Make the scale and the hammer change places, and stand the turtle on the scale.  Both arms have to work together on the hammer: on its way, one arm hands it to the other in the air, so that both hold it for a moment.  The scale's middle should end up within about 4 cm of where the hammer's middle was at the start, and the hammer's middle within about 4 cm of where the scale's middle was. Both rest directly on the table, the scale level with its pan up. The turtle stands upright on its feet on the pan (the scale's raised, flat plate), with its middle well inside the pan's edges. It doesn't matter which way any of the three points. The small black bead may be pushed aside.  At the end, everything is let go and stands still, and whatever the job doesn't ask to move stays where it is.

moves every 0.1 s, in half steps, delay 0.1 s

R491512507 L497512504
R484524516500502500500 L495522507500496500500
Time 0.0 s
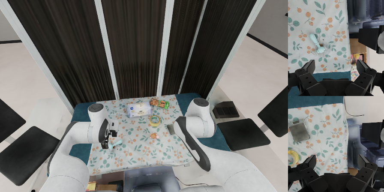C547 R568701349498600501505501400085e576616232 L446705342498600497502497400085e451616227

R468544528500506500500 L492540515500492500500
R454562538500508500500 L487556518500490500500
R443576542498512500500 L485570520500486500500
R439584546498512500500 L483576522498482500500
R439586546498514500500 L481580521498480500500
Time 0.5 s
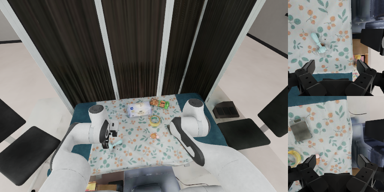C547 R564707354498600502502502400085e575614237 L444711344498600498506498400085e451614230

R439586546498514502500 L480580523500480498500
R441584546498516502500 L482580524500478498500
R441582548498518502500 L482580524500478498500
R440580550498518502500 L484580524500476498500
R438578554498518502500 L484580524500476498500
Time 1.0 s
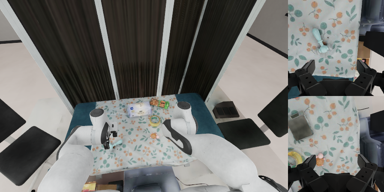C547 R554722362499600502493502400085e572610255 L441725349498600499518499402085e451611242

R435578555498518502500 L484580524498474498500
R435578555498518502500 L485582522498474498500
R435580555498518502500 L484582524498474498500
R435580555498516500500 L486582524500476498500
R437582556498516500500 L486582524500476498500
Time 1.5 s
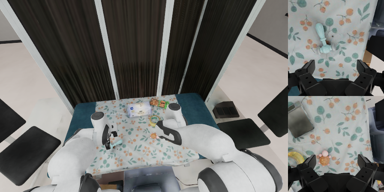C547 R544734370498600502483501401085e569609272 L438737353499600499531499405085e450609256

R439582556498516498500 L486582524500476498500
R441582556498516498500 L486580524500478498500
R441584558498514498500 L486580526498478498500
R441580556498514500500 L488572527498480498500
R446574551498512500500 L488564527498482498500
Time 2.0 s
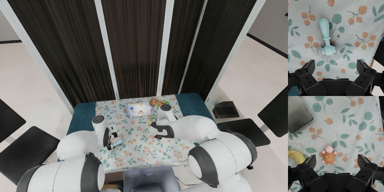C547 R536746377499600501475501403085e567612288 L435748356499600500541500409085e448609269

R455564544500510500500 L490554525500486498500
R462554539500508500500 L493546521500488498500
R467544534500506498500 L493538517500490498500
R474538529 L494532515500490498500
R476532525 L494528513500492498500
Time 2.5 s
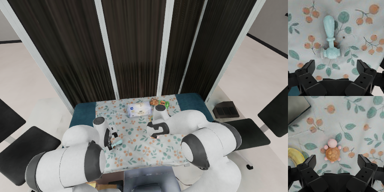C547 R529755383499600500471499404085e565617301 L434756359500600500546500411085e446611279

R483528520 L494524511500492498500
R485526518502504498500 L495524509500492500500
R487524518 L495524509500492500500
R487524518 L495524509498494500500
R487524518 L495524509
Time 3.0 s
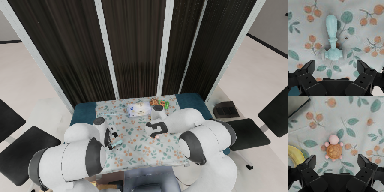C547 R526758385499600499469499405085e563620305 L434759360500600500548500412085e446612282

R490522515 L495522509
R494518513 L495518507
R496514512 L495514505
R497512510 L495512505
R497512508 L495510503
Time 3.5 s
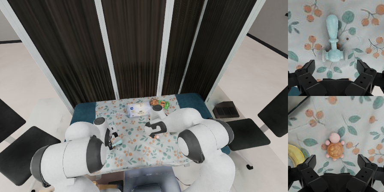C547 R525759386499600499469499405085e563621307 L434760361500600499548499412085e445612285

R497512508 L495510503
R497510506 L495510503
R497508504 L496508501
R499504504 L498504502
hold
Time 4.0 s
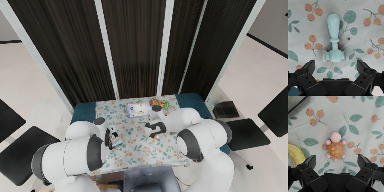C547 R525761387500600500469500405085e562621308 L433761361500600499550499413085e445613286

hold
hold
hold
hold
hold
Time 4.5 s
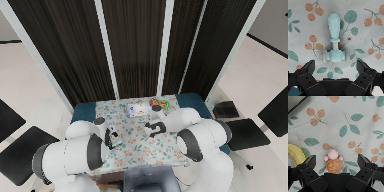C547 R525761388500600500469500405085e562622308 L433761362500600499550499413085e445613286

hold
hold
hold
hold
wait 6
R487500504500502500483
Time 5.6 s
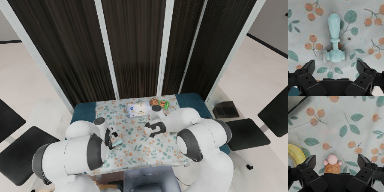C547 R525761388500600500469500405085e562622308 L433761362500600499550499413085e445613286

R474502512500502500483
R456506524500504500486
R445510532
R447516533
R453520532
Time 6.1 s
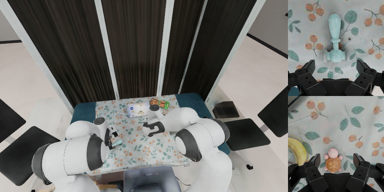C547 R518760390499600502468502405068e560623310 L433761362500600499550500413085e445613286

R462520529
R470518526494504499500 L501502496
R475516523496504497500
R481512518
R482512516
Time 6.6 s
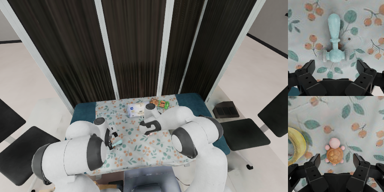C547 R513762394499600502467501406068e558626313 L433761361500600499550499413085e445613286

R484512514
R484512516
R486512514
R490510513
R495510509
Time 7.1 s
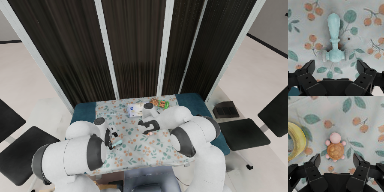C547 R510762395499600502467502406068e557627315 L433761361500600499550499413085e445613286

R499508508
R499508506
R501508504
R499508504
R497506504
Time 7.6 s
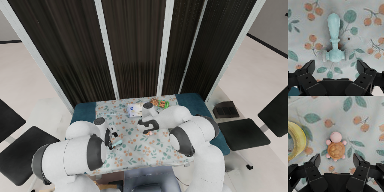C547 R510763396500600501466501406068e556628316 L433761361500600499550499413085e445613286

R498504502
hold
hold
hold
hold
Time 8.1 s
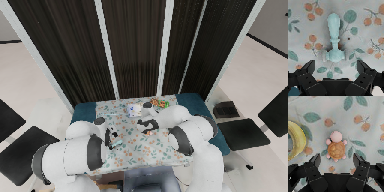C547 R509764397500600501466501406068e556629317 L433761361500600499550499413085e445613287

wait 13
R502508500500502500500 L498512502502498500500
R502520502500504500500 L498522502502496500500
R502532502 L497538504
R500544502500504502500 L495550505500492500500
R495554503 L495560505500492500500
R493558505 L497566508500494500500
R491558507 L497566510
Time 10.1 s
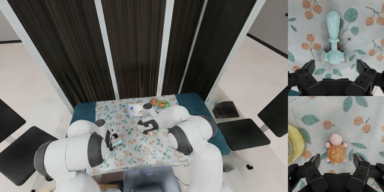C547 R510768396501600499464500407068e555631318 L433767360500600500552500414085e444615290

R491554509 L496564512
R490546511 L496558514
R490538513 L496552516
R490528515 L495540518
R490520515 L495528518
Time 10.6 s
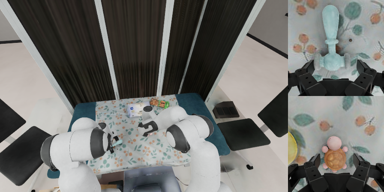C547 R511774395501600499464499407068e554633321 L433774359500600499552500414085e443618297

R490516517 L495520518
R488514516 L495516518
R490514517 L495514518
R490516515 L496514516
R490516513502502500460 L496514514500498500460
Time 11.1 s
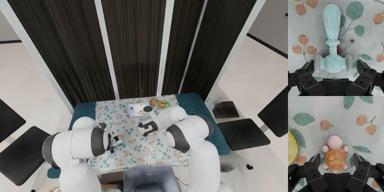C547 R510774396500600500464500407068e554634321 L433775361500600500552500415085e443619299

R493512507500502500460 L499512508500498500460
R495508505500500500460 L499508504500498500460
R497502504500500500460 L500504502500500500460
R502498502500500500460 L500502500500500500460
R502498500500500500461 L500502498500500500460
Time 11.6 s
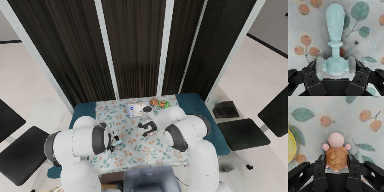C547 R509776397500600500463500407039e553636323 L432776362500600500553500415068e442620301

R502498498500500500461 L500502498500500500460
R502498498500500500461
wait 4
R502482498 L500496498
R502466498 L500488498
R502444498500492500490 L500482498
R503424496500486500490 L500476498
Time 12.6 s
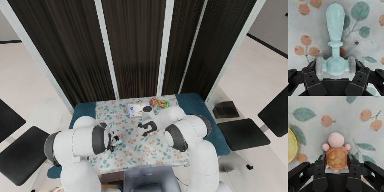C547 R509775398500600501463501407039e553635322 L432776362500600500553500415068e442620301

R505410493498470500490 L500466498
R506402485496458499490 L501456496
R519406482494450499490 L499446496500502498490
R529412480494444499490 L499438492
R547432481494442499490 L498434488499506496490
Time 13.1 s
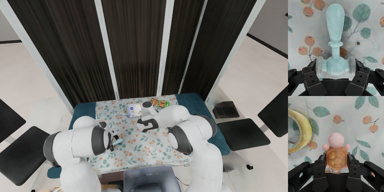C547 R509762400500600502481502402039e556630317 L432774363500600501553501415068e443619300

R558448478494440499490 L496432485499506496490
R566466475494440499490 L492434483499510494490
R568478473494440499490 L489436480499510492490
R566486473494440499490 L487438480499512490490
R564488475496440499490 L487438478502512488490
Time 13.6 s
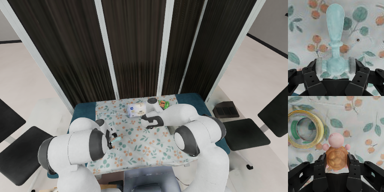C547 R520755402500600502519502402039e562625314 L430767365501600502550501413068e443616293

R560488476496440499490 L485442480502514488490
R560488478498438500490 L483446479502516488490
R557488480498438500490 L481452479502516488490
R557488482498438500490 L479454481502516486490
R555488482500438502490 L476458484502516486490
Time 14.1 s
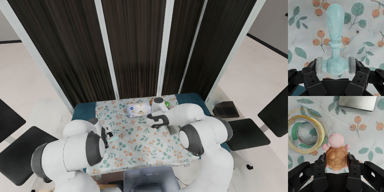C547 R530756402500600500548500412039e567624313 L425762364505600504544501410068e442614288

R555488484500438502490 L475460488502516486490
R555488484500438502490 L473462490502516484490
R555490484500438500490 L473464492502518484490
R555490484500438500490 L471466492502518484490
R555490486500440500490 L471468494504518484490
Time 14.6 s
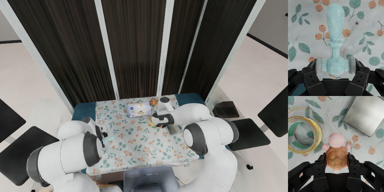C547 R541756403500600499578500438039e572624313 L418759364510599504535500406068e441613287

R555490486500440502490 L473470494504516484490
R555490486500438502490 L475472494504516484490
R557490486502438502490 L476474497502516484490
R559492486502438500490 L476476499502516484490
R559494486502440500490 L478478501502514484490
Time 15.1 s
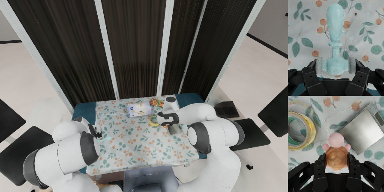C547 R552756404500600499595500468039e576623312 L410756364515599505528500404068e439614286

R561496486500440500490 L478480501502514484490
R559500486500442500490 L482482501502512484490
R557502486500444502490 L484482502502512484490
R536502487500460502490 L494482501502510486490
R530504488500464502490 L496482501504508486490
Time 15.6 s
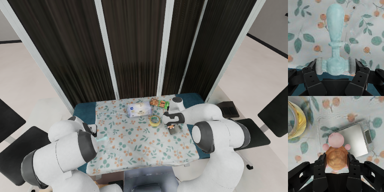C547 R563757404500600499600500497039e580623312 L405756364518598504523499403068e437614287

R524506489500468502490 L498482502504508486490
R520508491500470502490 L500482502504508488490
R520510491500474502490 L500482500502506488490
R518510490500478502490 L502482500502506488490
R515510492499480504490 L504482501502506488490
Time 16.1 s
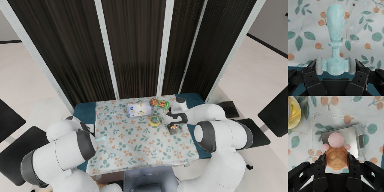C547 R568758404501600499599499512039e583623312 L402755364520598504521499402068e435615288

R511508492499482504490 L504482501504506488490
R511508492501482504490 L504482501504506488490
R511508494502482502490 L502482498504506488490
R509508493500484502490 L504480499504506488490
R505506491500488502490 L506480501504506488490
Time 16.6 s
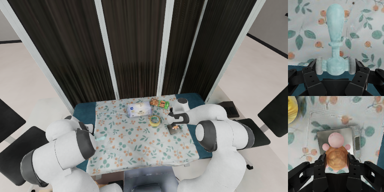C547 R572759404501600500598499520039e584624312 L400755364521598503519499402068e435615289

R499504492500490502490 L510480501504504488490
R497502492500492502490 L512482500503504490490
R497500493500492502490 L514482500503504490490
R497500493499494504490 L514482500503504490490
R497500492 L514482500503504490490
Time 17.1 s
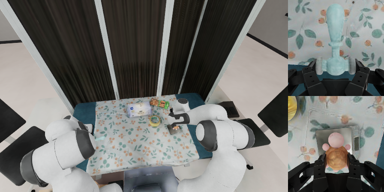C547 R572760404501600500597499523039e585624312 L400755364522598503519499402068e434615289

R499500494 L510484499503504492490
R499500496 L508486499503502494490
L506488499
R496498499 L506490499
L506492499
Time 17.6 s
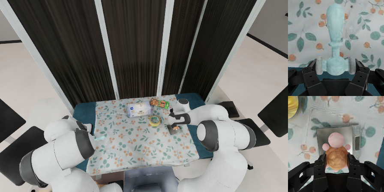C547 R572760403500600499597500525039e586624312 L401754364525597504517499402068e434615288

L505496497
L503500496
L503502494
L503504494
L501502494
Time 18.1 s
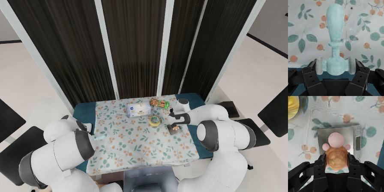C547 R572760403499600499597501524039e586624312 L401753365526597504517500401068e435615287

hold
hold
hold
hold
hold
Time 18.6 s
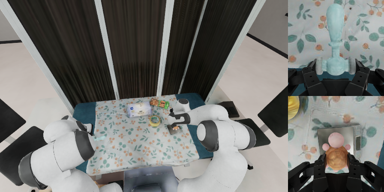C547 R572760403499600499597501524039e586624312 L402753364526597504517500401068e435615287

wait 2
R502508498500496498490
R502516498500492498490
R502530498500492498490
R502544498500492498490
R504552501500494498490
R506556503
R505552505
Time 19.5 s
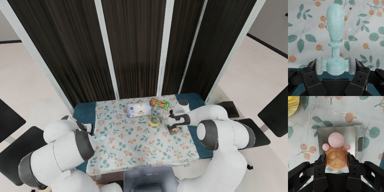C547 R572763402499600499596501527039e586625313 L402753364526597504517500401068e435615287

R503546507
R503536508
R503528508
R503522510
R505518511
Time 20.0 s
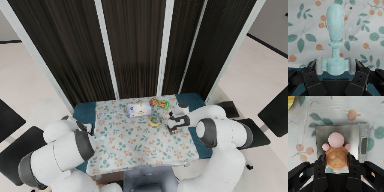C547 R572769401498600499596502529039e587628317 L401753364526597504518500402068e435615287

R505516511
R505514511
R505514511501500496540
R503514510500502498540
R501510510500502498540
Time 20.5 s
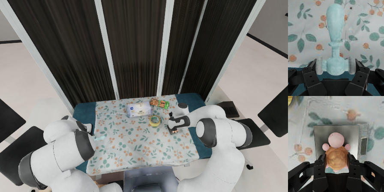C547 R572770402499600499596501530047e587628317 L401753364526597504518500402068e435615287

R499506508500502500538
R499502504500500500529
R500500502500500500520
R500498498500500500511
hold
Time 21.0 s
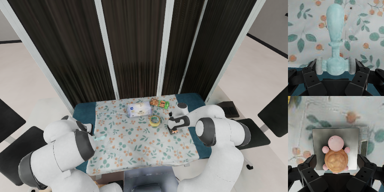C547 R572771403500600500596501529085e588630319 L401753364526597504518500402068e435615287

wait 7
R499496510
R495496521
R490494539
R484496554
R480498566
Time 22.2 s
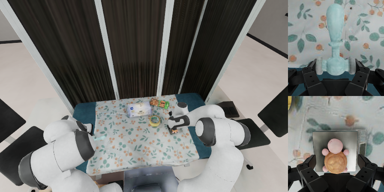C547 R571770407500600501596500529085e587631320 L402753364526597504517500402068e435615287

R477504574
R479506578
R481508576
R487510559
R491514551496502499473
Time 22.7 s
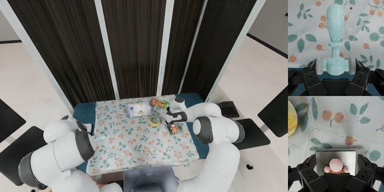C547 R568768417500600502596500530085e586634324 L402753364526597504518500402068e435615287

R492518543496502499473
R492518539496502499476
R495522532496500499486
R499524524
R500526516
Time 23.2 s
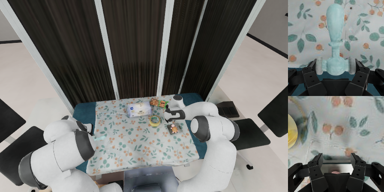C547 R566770424499600502596501529058e586639328 L401753364526597504518500402068e435615287

R502526512
R503524508
R503524507
R503520507
R501514508
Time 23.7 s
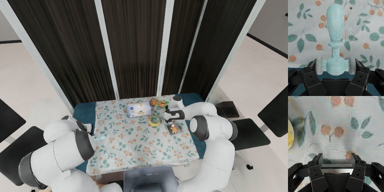C547 R566774424499600500596501529058e586642330 L401753364526597504518500402068e435615287

R501508510
R501506510
R501504510
R501506508
R501506508
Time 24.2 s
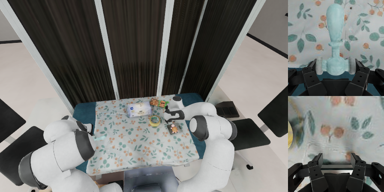C547 R566775424499600500596501529058e586642331 L401753364525597504517500402068e435615287

R501506504
hold
hold
hold
R500496498
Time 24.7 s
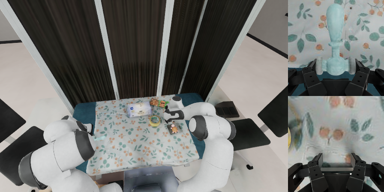C547 R566776425499600500596500529058e586643331 L401753364525597504517500402068e435615287

R500496498
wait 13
R502494486
R506492473
R509494465498504500500
R513496464500508500500
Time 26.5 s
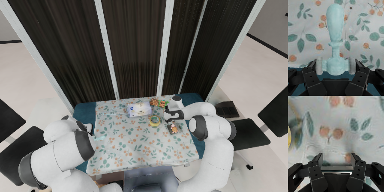C547 R566775424500600499596500529058e586642331 L401753364525597504517500402068e435615287

R517498466500514500500
R520498471502516502500
R520500475502520502500
R518500474504522503500
R518502474504526503500
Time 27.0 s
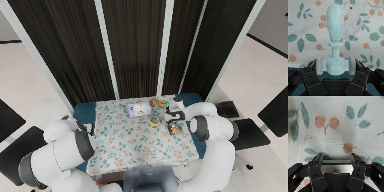C547 R569774419502600498598499521058e586640329 L401753364525597504517500402068e435615287

R516502472503528505500
R515502468503530505500
R515502466503530505500
R514500462503532505500
R514500460503534505500
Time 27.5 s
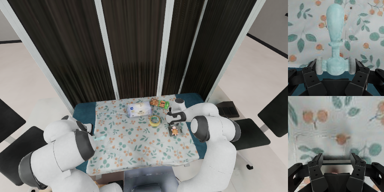C547 R572774416502600498600498506058e586637327 L401753364525597504517500402068e435615287

R514500458503538505500
R512500455506540503500
R511500453506542503500
R509500451504542503500
R505498448504544503500
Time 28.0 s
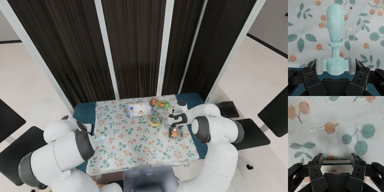C547 R575775409501600498599499483058e585634324 L401753364525597504517500402068e435615287

R503498448504546503500
R500498445506548503500
R496498443506550503500
R493498438506552503500
R491498438504552503500
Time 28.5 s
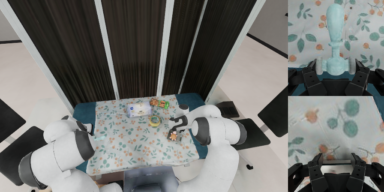C547 R577775399500600498588499453058e583629319 L401753364525597504517500402068e435615287

R487496435504554501500
R485496437504556501500
R479496436506558501500
R475496438506560501500
R470496439506560501500
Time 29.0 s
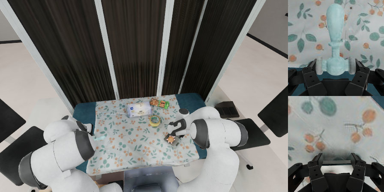C547 R574775388501600498567498426058e579625315 L401753364525597504517500402068e435615287

R466496441506560501500
R462496444506560503500
R457496445506560503500
R451496448506560501500
R446496452506558501500
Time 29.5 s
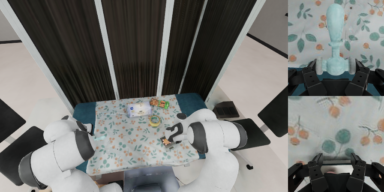C547 R568775379500600497539498408058e575622311 L401753364525597504517500402068e435615287

R432498456506558501500
R423498461506556501500
R413502471506548501500
R408506481506540501500
R405508488506534503500
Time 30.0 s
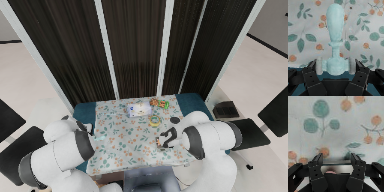C547 R555775371501600498507498400058e568620307 L401753364525597504517500402068e435615287

R403510498506524503500
R404512504506516503500
R403514512506510503500
R400516520504506503500
R398518524504502503500
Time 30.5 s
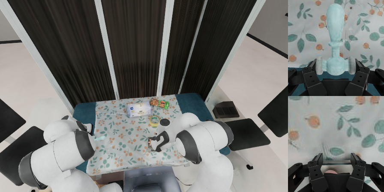C547 R535774368500600499496499400058e560621306 L401753364525597504517500402068e435615287

R397520526
R398520524500498502500
R396520523500496500500
R396518521500494500500
R392518519
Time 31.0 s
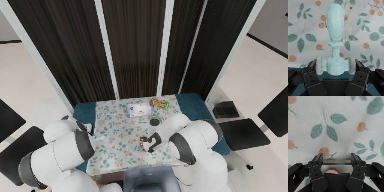C547 R517775369500600501498501400058e553623307 L401753364525597504517500402068e435615287

R392518519500494500500
R393520517
R393520517498494500500
R393520517
R393520515500494500500
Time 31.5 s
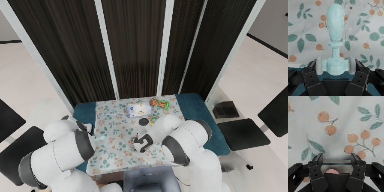C547 R499775370500600500502500400058e545627308 L401753364525597504517500402068e435615287

R391520515
R391522513
R389522510
R389522510
R389522510498498500500
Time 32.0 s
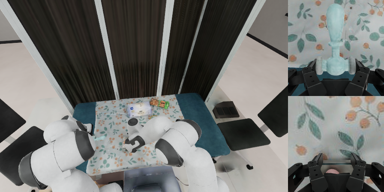C547 R481775369500600501503501400058e538631309 L401753364525597504517500402068e435615287

R391522511
R417522512
R427522514
R435522513
R439520514
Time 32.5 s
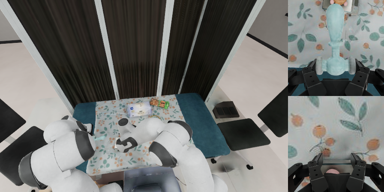C547 R468775369500600500504500400058e532635310 L401753364525597504517500402068e435615287

R442518510
R448518509
R454518508
R464518509
R468516510
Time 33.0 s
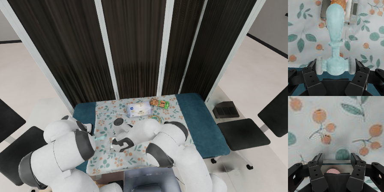C547 R460775369500600500504500400058e529638310 L401753364525597504517500402068e435615287

R469514508
R469512508
R467510507
R473512506
R477514507
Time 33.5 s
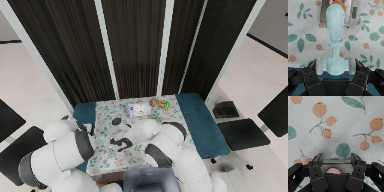C547 R457774369500600500504500400058e528639310 L401753364525597504517500402068e435615287

R483516508
R485516506
R487516506
R487516506
R487516506
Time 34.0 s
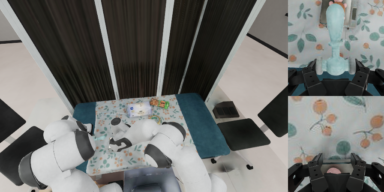C547 R456774370500600500504500400058e528640310 L401753364525597504517500402068e435615287

R491516505
R493516503
R496516501
R498516502
R498516502
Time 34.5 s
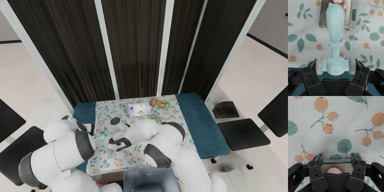C547 R455774370500600500504500400058e528640311 L401753364525597504517500402068e435615287

R515492506 L516500504
R533468509500498502500 L529500508
R537462511 L531500509
R556444518499496508517 L553500514
R570428520498490514517 L572500516
R578422517497488518514 L586500518
R582418518497486524505 L596500520
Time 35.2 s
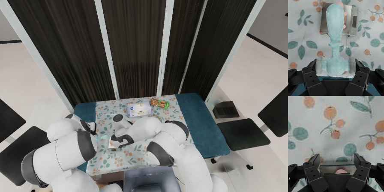C547 R461768376497600500505500400075e533637311 L410753367526597502516498401068e437615288

R583418516498486526500 L598498522
R579424513498486528500 L594496522506496501490
R577426513500486526500 L594496520508496501490
R575430513500486526500 L594494520508494501490
R571434514501486524500 L592494517508494501490
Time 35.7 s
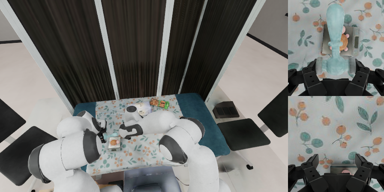C547 R473756383483599496512498401075e545629311 L428754372526596501515496401068e441615289

R560444507501488520500 L594492518508494501490
R548456501502490514500 L594492520508494501490
R540466492501492510500 L590492519508494501490
R527476484501494506500 L586492518506494501490
R519484481499494506500 L579494515506494501490
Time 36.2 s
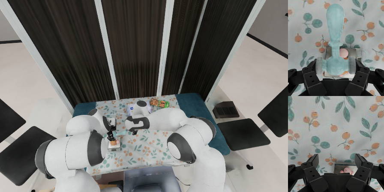C547 R480749387476597496515500401075e552625309 L444754376526597501515497401068e444615290

R515488480499494504500 L566496516506494501490
R515490480499496504500 L554496516508494501490
R517490482 L544498514508494501490
R517490482 L527498512506496501490
R516490486 L523500511506496501490
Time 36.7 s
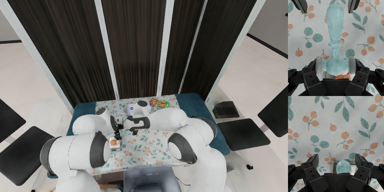C547 R480749386475597495517499401075e553624308 L456753378525597501515497401068e447615291

R514490490 L521500511506496499490
R507492495 L520500513506496499490
L522500513506496499490
L524502516506494501490
R495504503 L526502516506494501490
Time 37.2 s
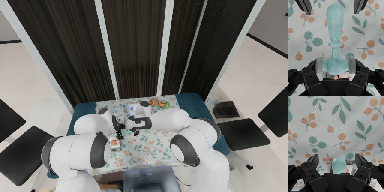C547 R482747384474597495517500402075e554622306 L458753379526597501515497401068e448615291

R495506503 L522504515506496501490
R497506506 L514504512506496499490
R497504506 L506504511506496499490
R497504506 L503502510506496499490
R497504506 L503502510506496499490
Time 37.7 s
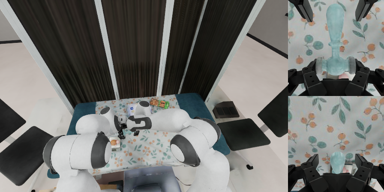C547 R482747384474597495518500402075e554622306 L461753379525597501516497401068e448615291

R497504506 L503502510506496499490
R497504506 L503502507
R497504504 L502502502
R497504504
R497502504 L497500495
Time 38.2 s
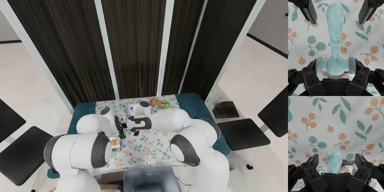C547 R482747384474596496517500402075e554622306 L462753381526597504518499402068e448615292

R497500504 L497500495
R497498504 L497500495
R497498504 L499500496
R498498502 L501500496
hold
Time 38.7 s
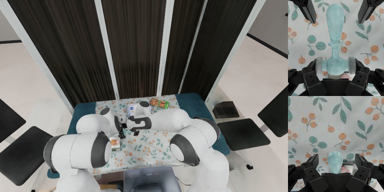C547 R482747385474596496517500402075e554623307 L462753381526596504518500402068e448615292

hold
hold
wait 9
R500500500500500500460
R500500500500500500460
R500500500500500500460
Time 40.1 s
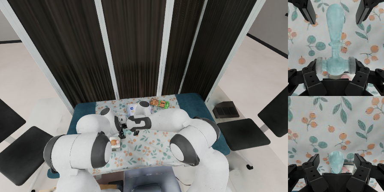C547 R482747385474596496517500401062e554623307 L462753381526597504517500402068e448615292

R500500500500500500460
R500500500500500500460
R500500500500500500460
R500500500500500500467
R500500500500500500472
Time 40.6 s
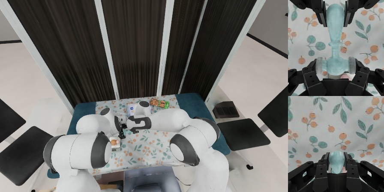C547 R482747385474596496517500402029e554623307 L462753381526597504517500402068e448615291

R500500500500500500472
R500500500500500500472
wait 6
L500500500500500500517
L500500500500500500517
L500500500500500500517
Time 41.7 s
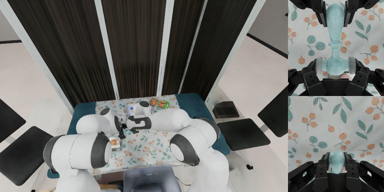C547 R482747385474596496517500402029e554623307 L462753381526597504517500402074e448615291

L500500500500500500511
hold
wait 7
R516500502 L490484499
R531500507 L482470497
R561500513 L471454494498500502500
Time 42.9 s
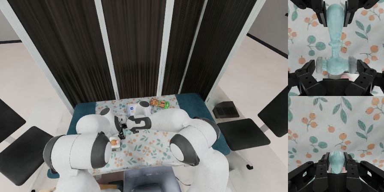C547 R482747385474596496517500401029e554623307 L461753381526597505517500402085e448615291

R585498516 L463440489497500504500
R599498514 L458436486497502506500
R607496511500498502490 L450430483494502511500
R610492506499496504490 L444426480494500515500
R607488503499496504490 L442426480491498519500
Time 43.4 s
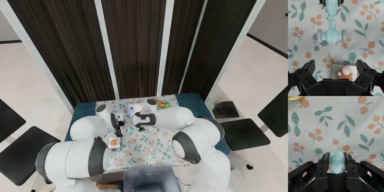C547 R497749391472596496516500401029e558622308 L456741381524597506517502401085e449612282

R607488501499496506490 L444428482491498519500
R607488501499496506490 L446432482491498519500
R603488499499496506490 L447436486493498519500
R605490499499498506490 L449442489493498517500
R603490499499498506490 L453448491494498515500
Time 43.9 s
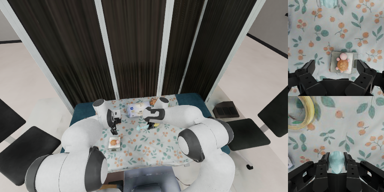C547 R515748396468595495516500401029e565621308 L449729378515599504516502401085e449610273

R601490500499498506490 L455454491492498513500
R601490500499496508490 L458462494492498513500
R601490500499496508490 L460468494492496511500
R599490502501496508490 L464472495494496511500
R598490506501496508490 L468482495495496509500
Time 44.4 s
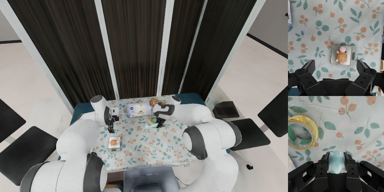C547 R534749399464593494516500401029e570621308 L445722378511599504516502401085e450609268

R596490508499496508490 L474488496495498507500
R592490509499498510490 L476494497493498507500
R591490513499498510490 L478496497493498507500
R592494517499498510490 L478496497493498507500
R590498519499496510490 L478496499495498507500
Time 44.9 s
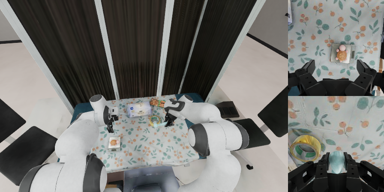C547 R550747401460592493516500401029e575621308 L444721377510599503516501401085e450609267

R592504521499496510490 L482496501495498505500
R592508523499496510490 L488498502
R589510525499498510490 L495502503
R587520525499498510490 L499504504
R587530525499498510490 L502506502
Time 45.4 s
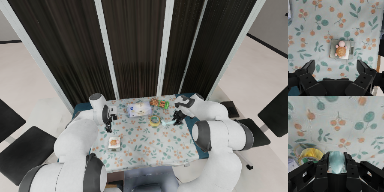C547 R569747405456589493516500401029e582624312 L441720377508600501517500402085e450609267

R583538524499496510490 L504506503
R572556520499496510490 L504506503
R562570519499496510490 L504502503
R550576517499498510490 L504500503
R534578513499498508490
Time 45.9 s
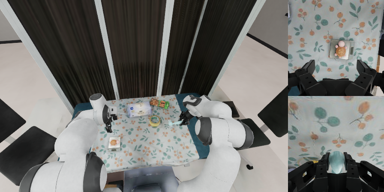C547 R583757408452588492517500401029e588630319 L441721377508600501517499402085e450609268

R523576511499498506490
R513570510
R507564509
R506554511
R505546511
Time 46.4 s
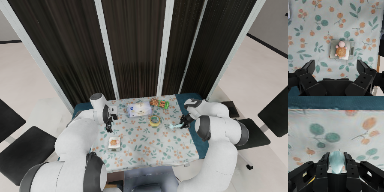C547 R585769408450586490517498402029e591638326 L442720377508600501517499401085e450609268

R505534511
R505526509
R503516508
R503510508
R503506508
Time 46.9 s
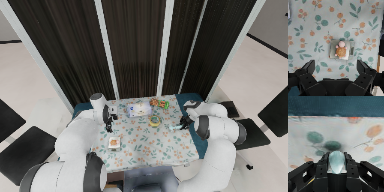C547 R586774408450586490517498402029e592641328 L442720377508600501517499401085e450609268

R503506508
R501506506504500499532
R501506506504500499532
R499504504504500501532
R500504502502500500523
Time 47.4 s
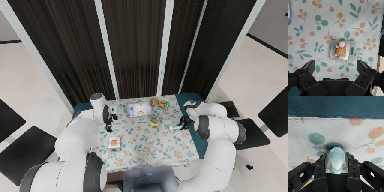C547 R586774409451587491517499402046e592641328 L442720377508600501517499401085e450609268

R500502500502500502514
R502500498502500500505
hold
hold
R499498496
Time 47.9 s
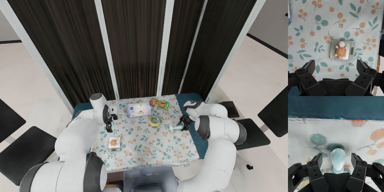C547 R586774410450586492517501402060e593641328 L442720377508600501517499401085e450609268

R499498496
R499498496
R499498496
R499498496
R503486496
R507474497
R512450500
R518432499
R521416495
R522412491
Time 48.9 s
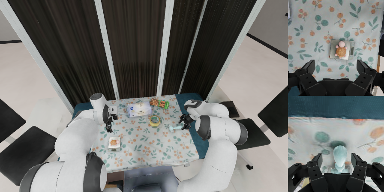C547 R587769412450587494517503402060e593639326 L442720377508600501517499401085e450609268

R520418487494500501500
R518432484492500499500
R516446484490500499500
R514456484490500497500
R512464484490500497500
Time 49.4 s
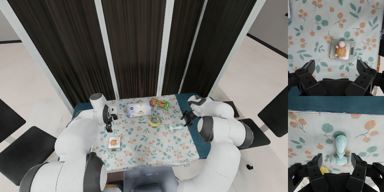C547 R590757412449586495518505402060e593634322 L442720377508600501517499401085e450609268

R512470486490500497500
R512472486490500497500
R514472486490500497500
R514470488490500497500
R514470488490500497500
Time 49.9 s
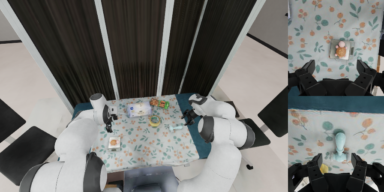C547 R590754412449586495518505402060e593633320 L442720377508600501517500401085e450609268

R514476490490502497500
R512480490490502497500
R510486489490502497500
R510488489490500497500
R510488489490500497500
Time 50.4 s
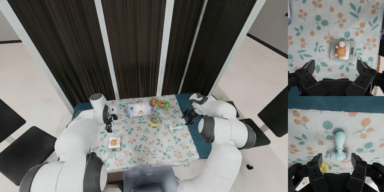C547 R591753412449586495518504402060e592632320 L442720377508600501517500401085e450609268

R510488489490500497500
R507488493492500497500
R504490499
R502496500
hold
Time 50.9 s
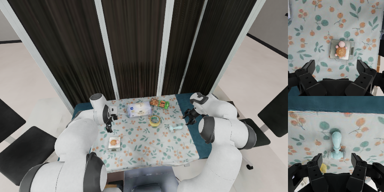C547 R592751410450586491518500402060e592631319 L442720377508600501517500401085e450609268

R498504502
R498504502
R498504502
hold
hold
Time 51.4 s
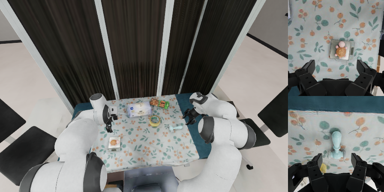C547 R592751410451586491518500402060e592631319 L442720377508600501517500401085e450609268

hold
hold
hold
hold
hold
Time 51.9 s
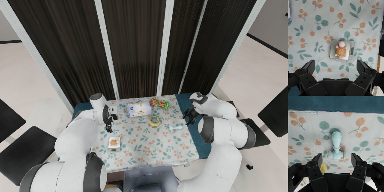C547 R592751410451587491518500402060e592631319 L442720377508600501517500401085e450609268

hold
hold
hold
hold
hold
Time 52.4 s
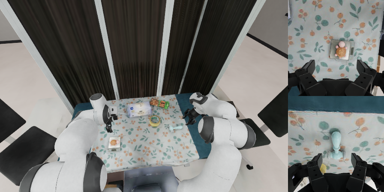C547 R592751410451586491518500402060e592632319 L442720377508600501517500401085e450609268

hold
hold
hold
hold
hold
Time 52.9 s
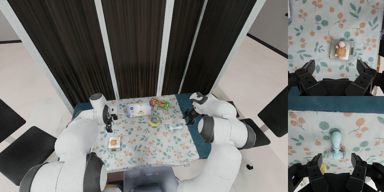C547 R592751410451586491518500402060e592632320 L442720377508600501517500401085e450609268

done
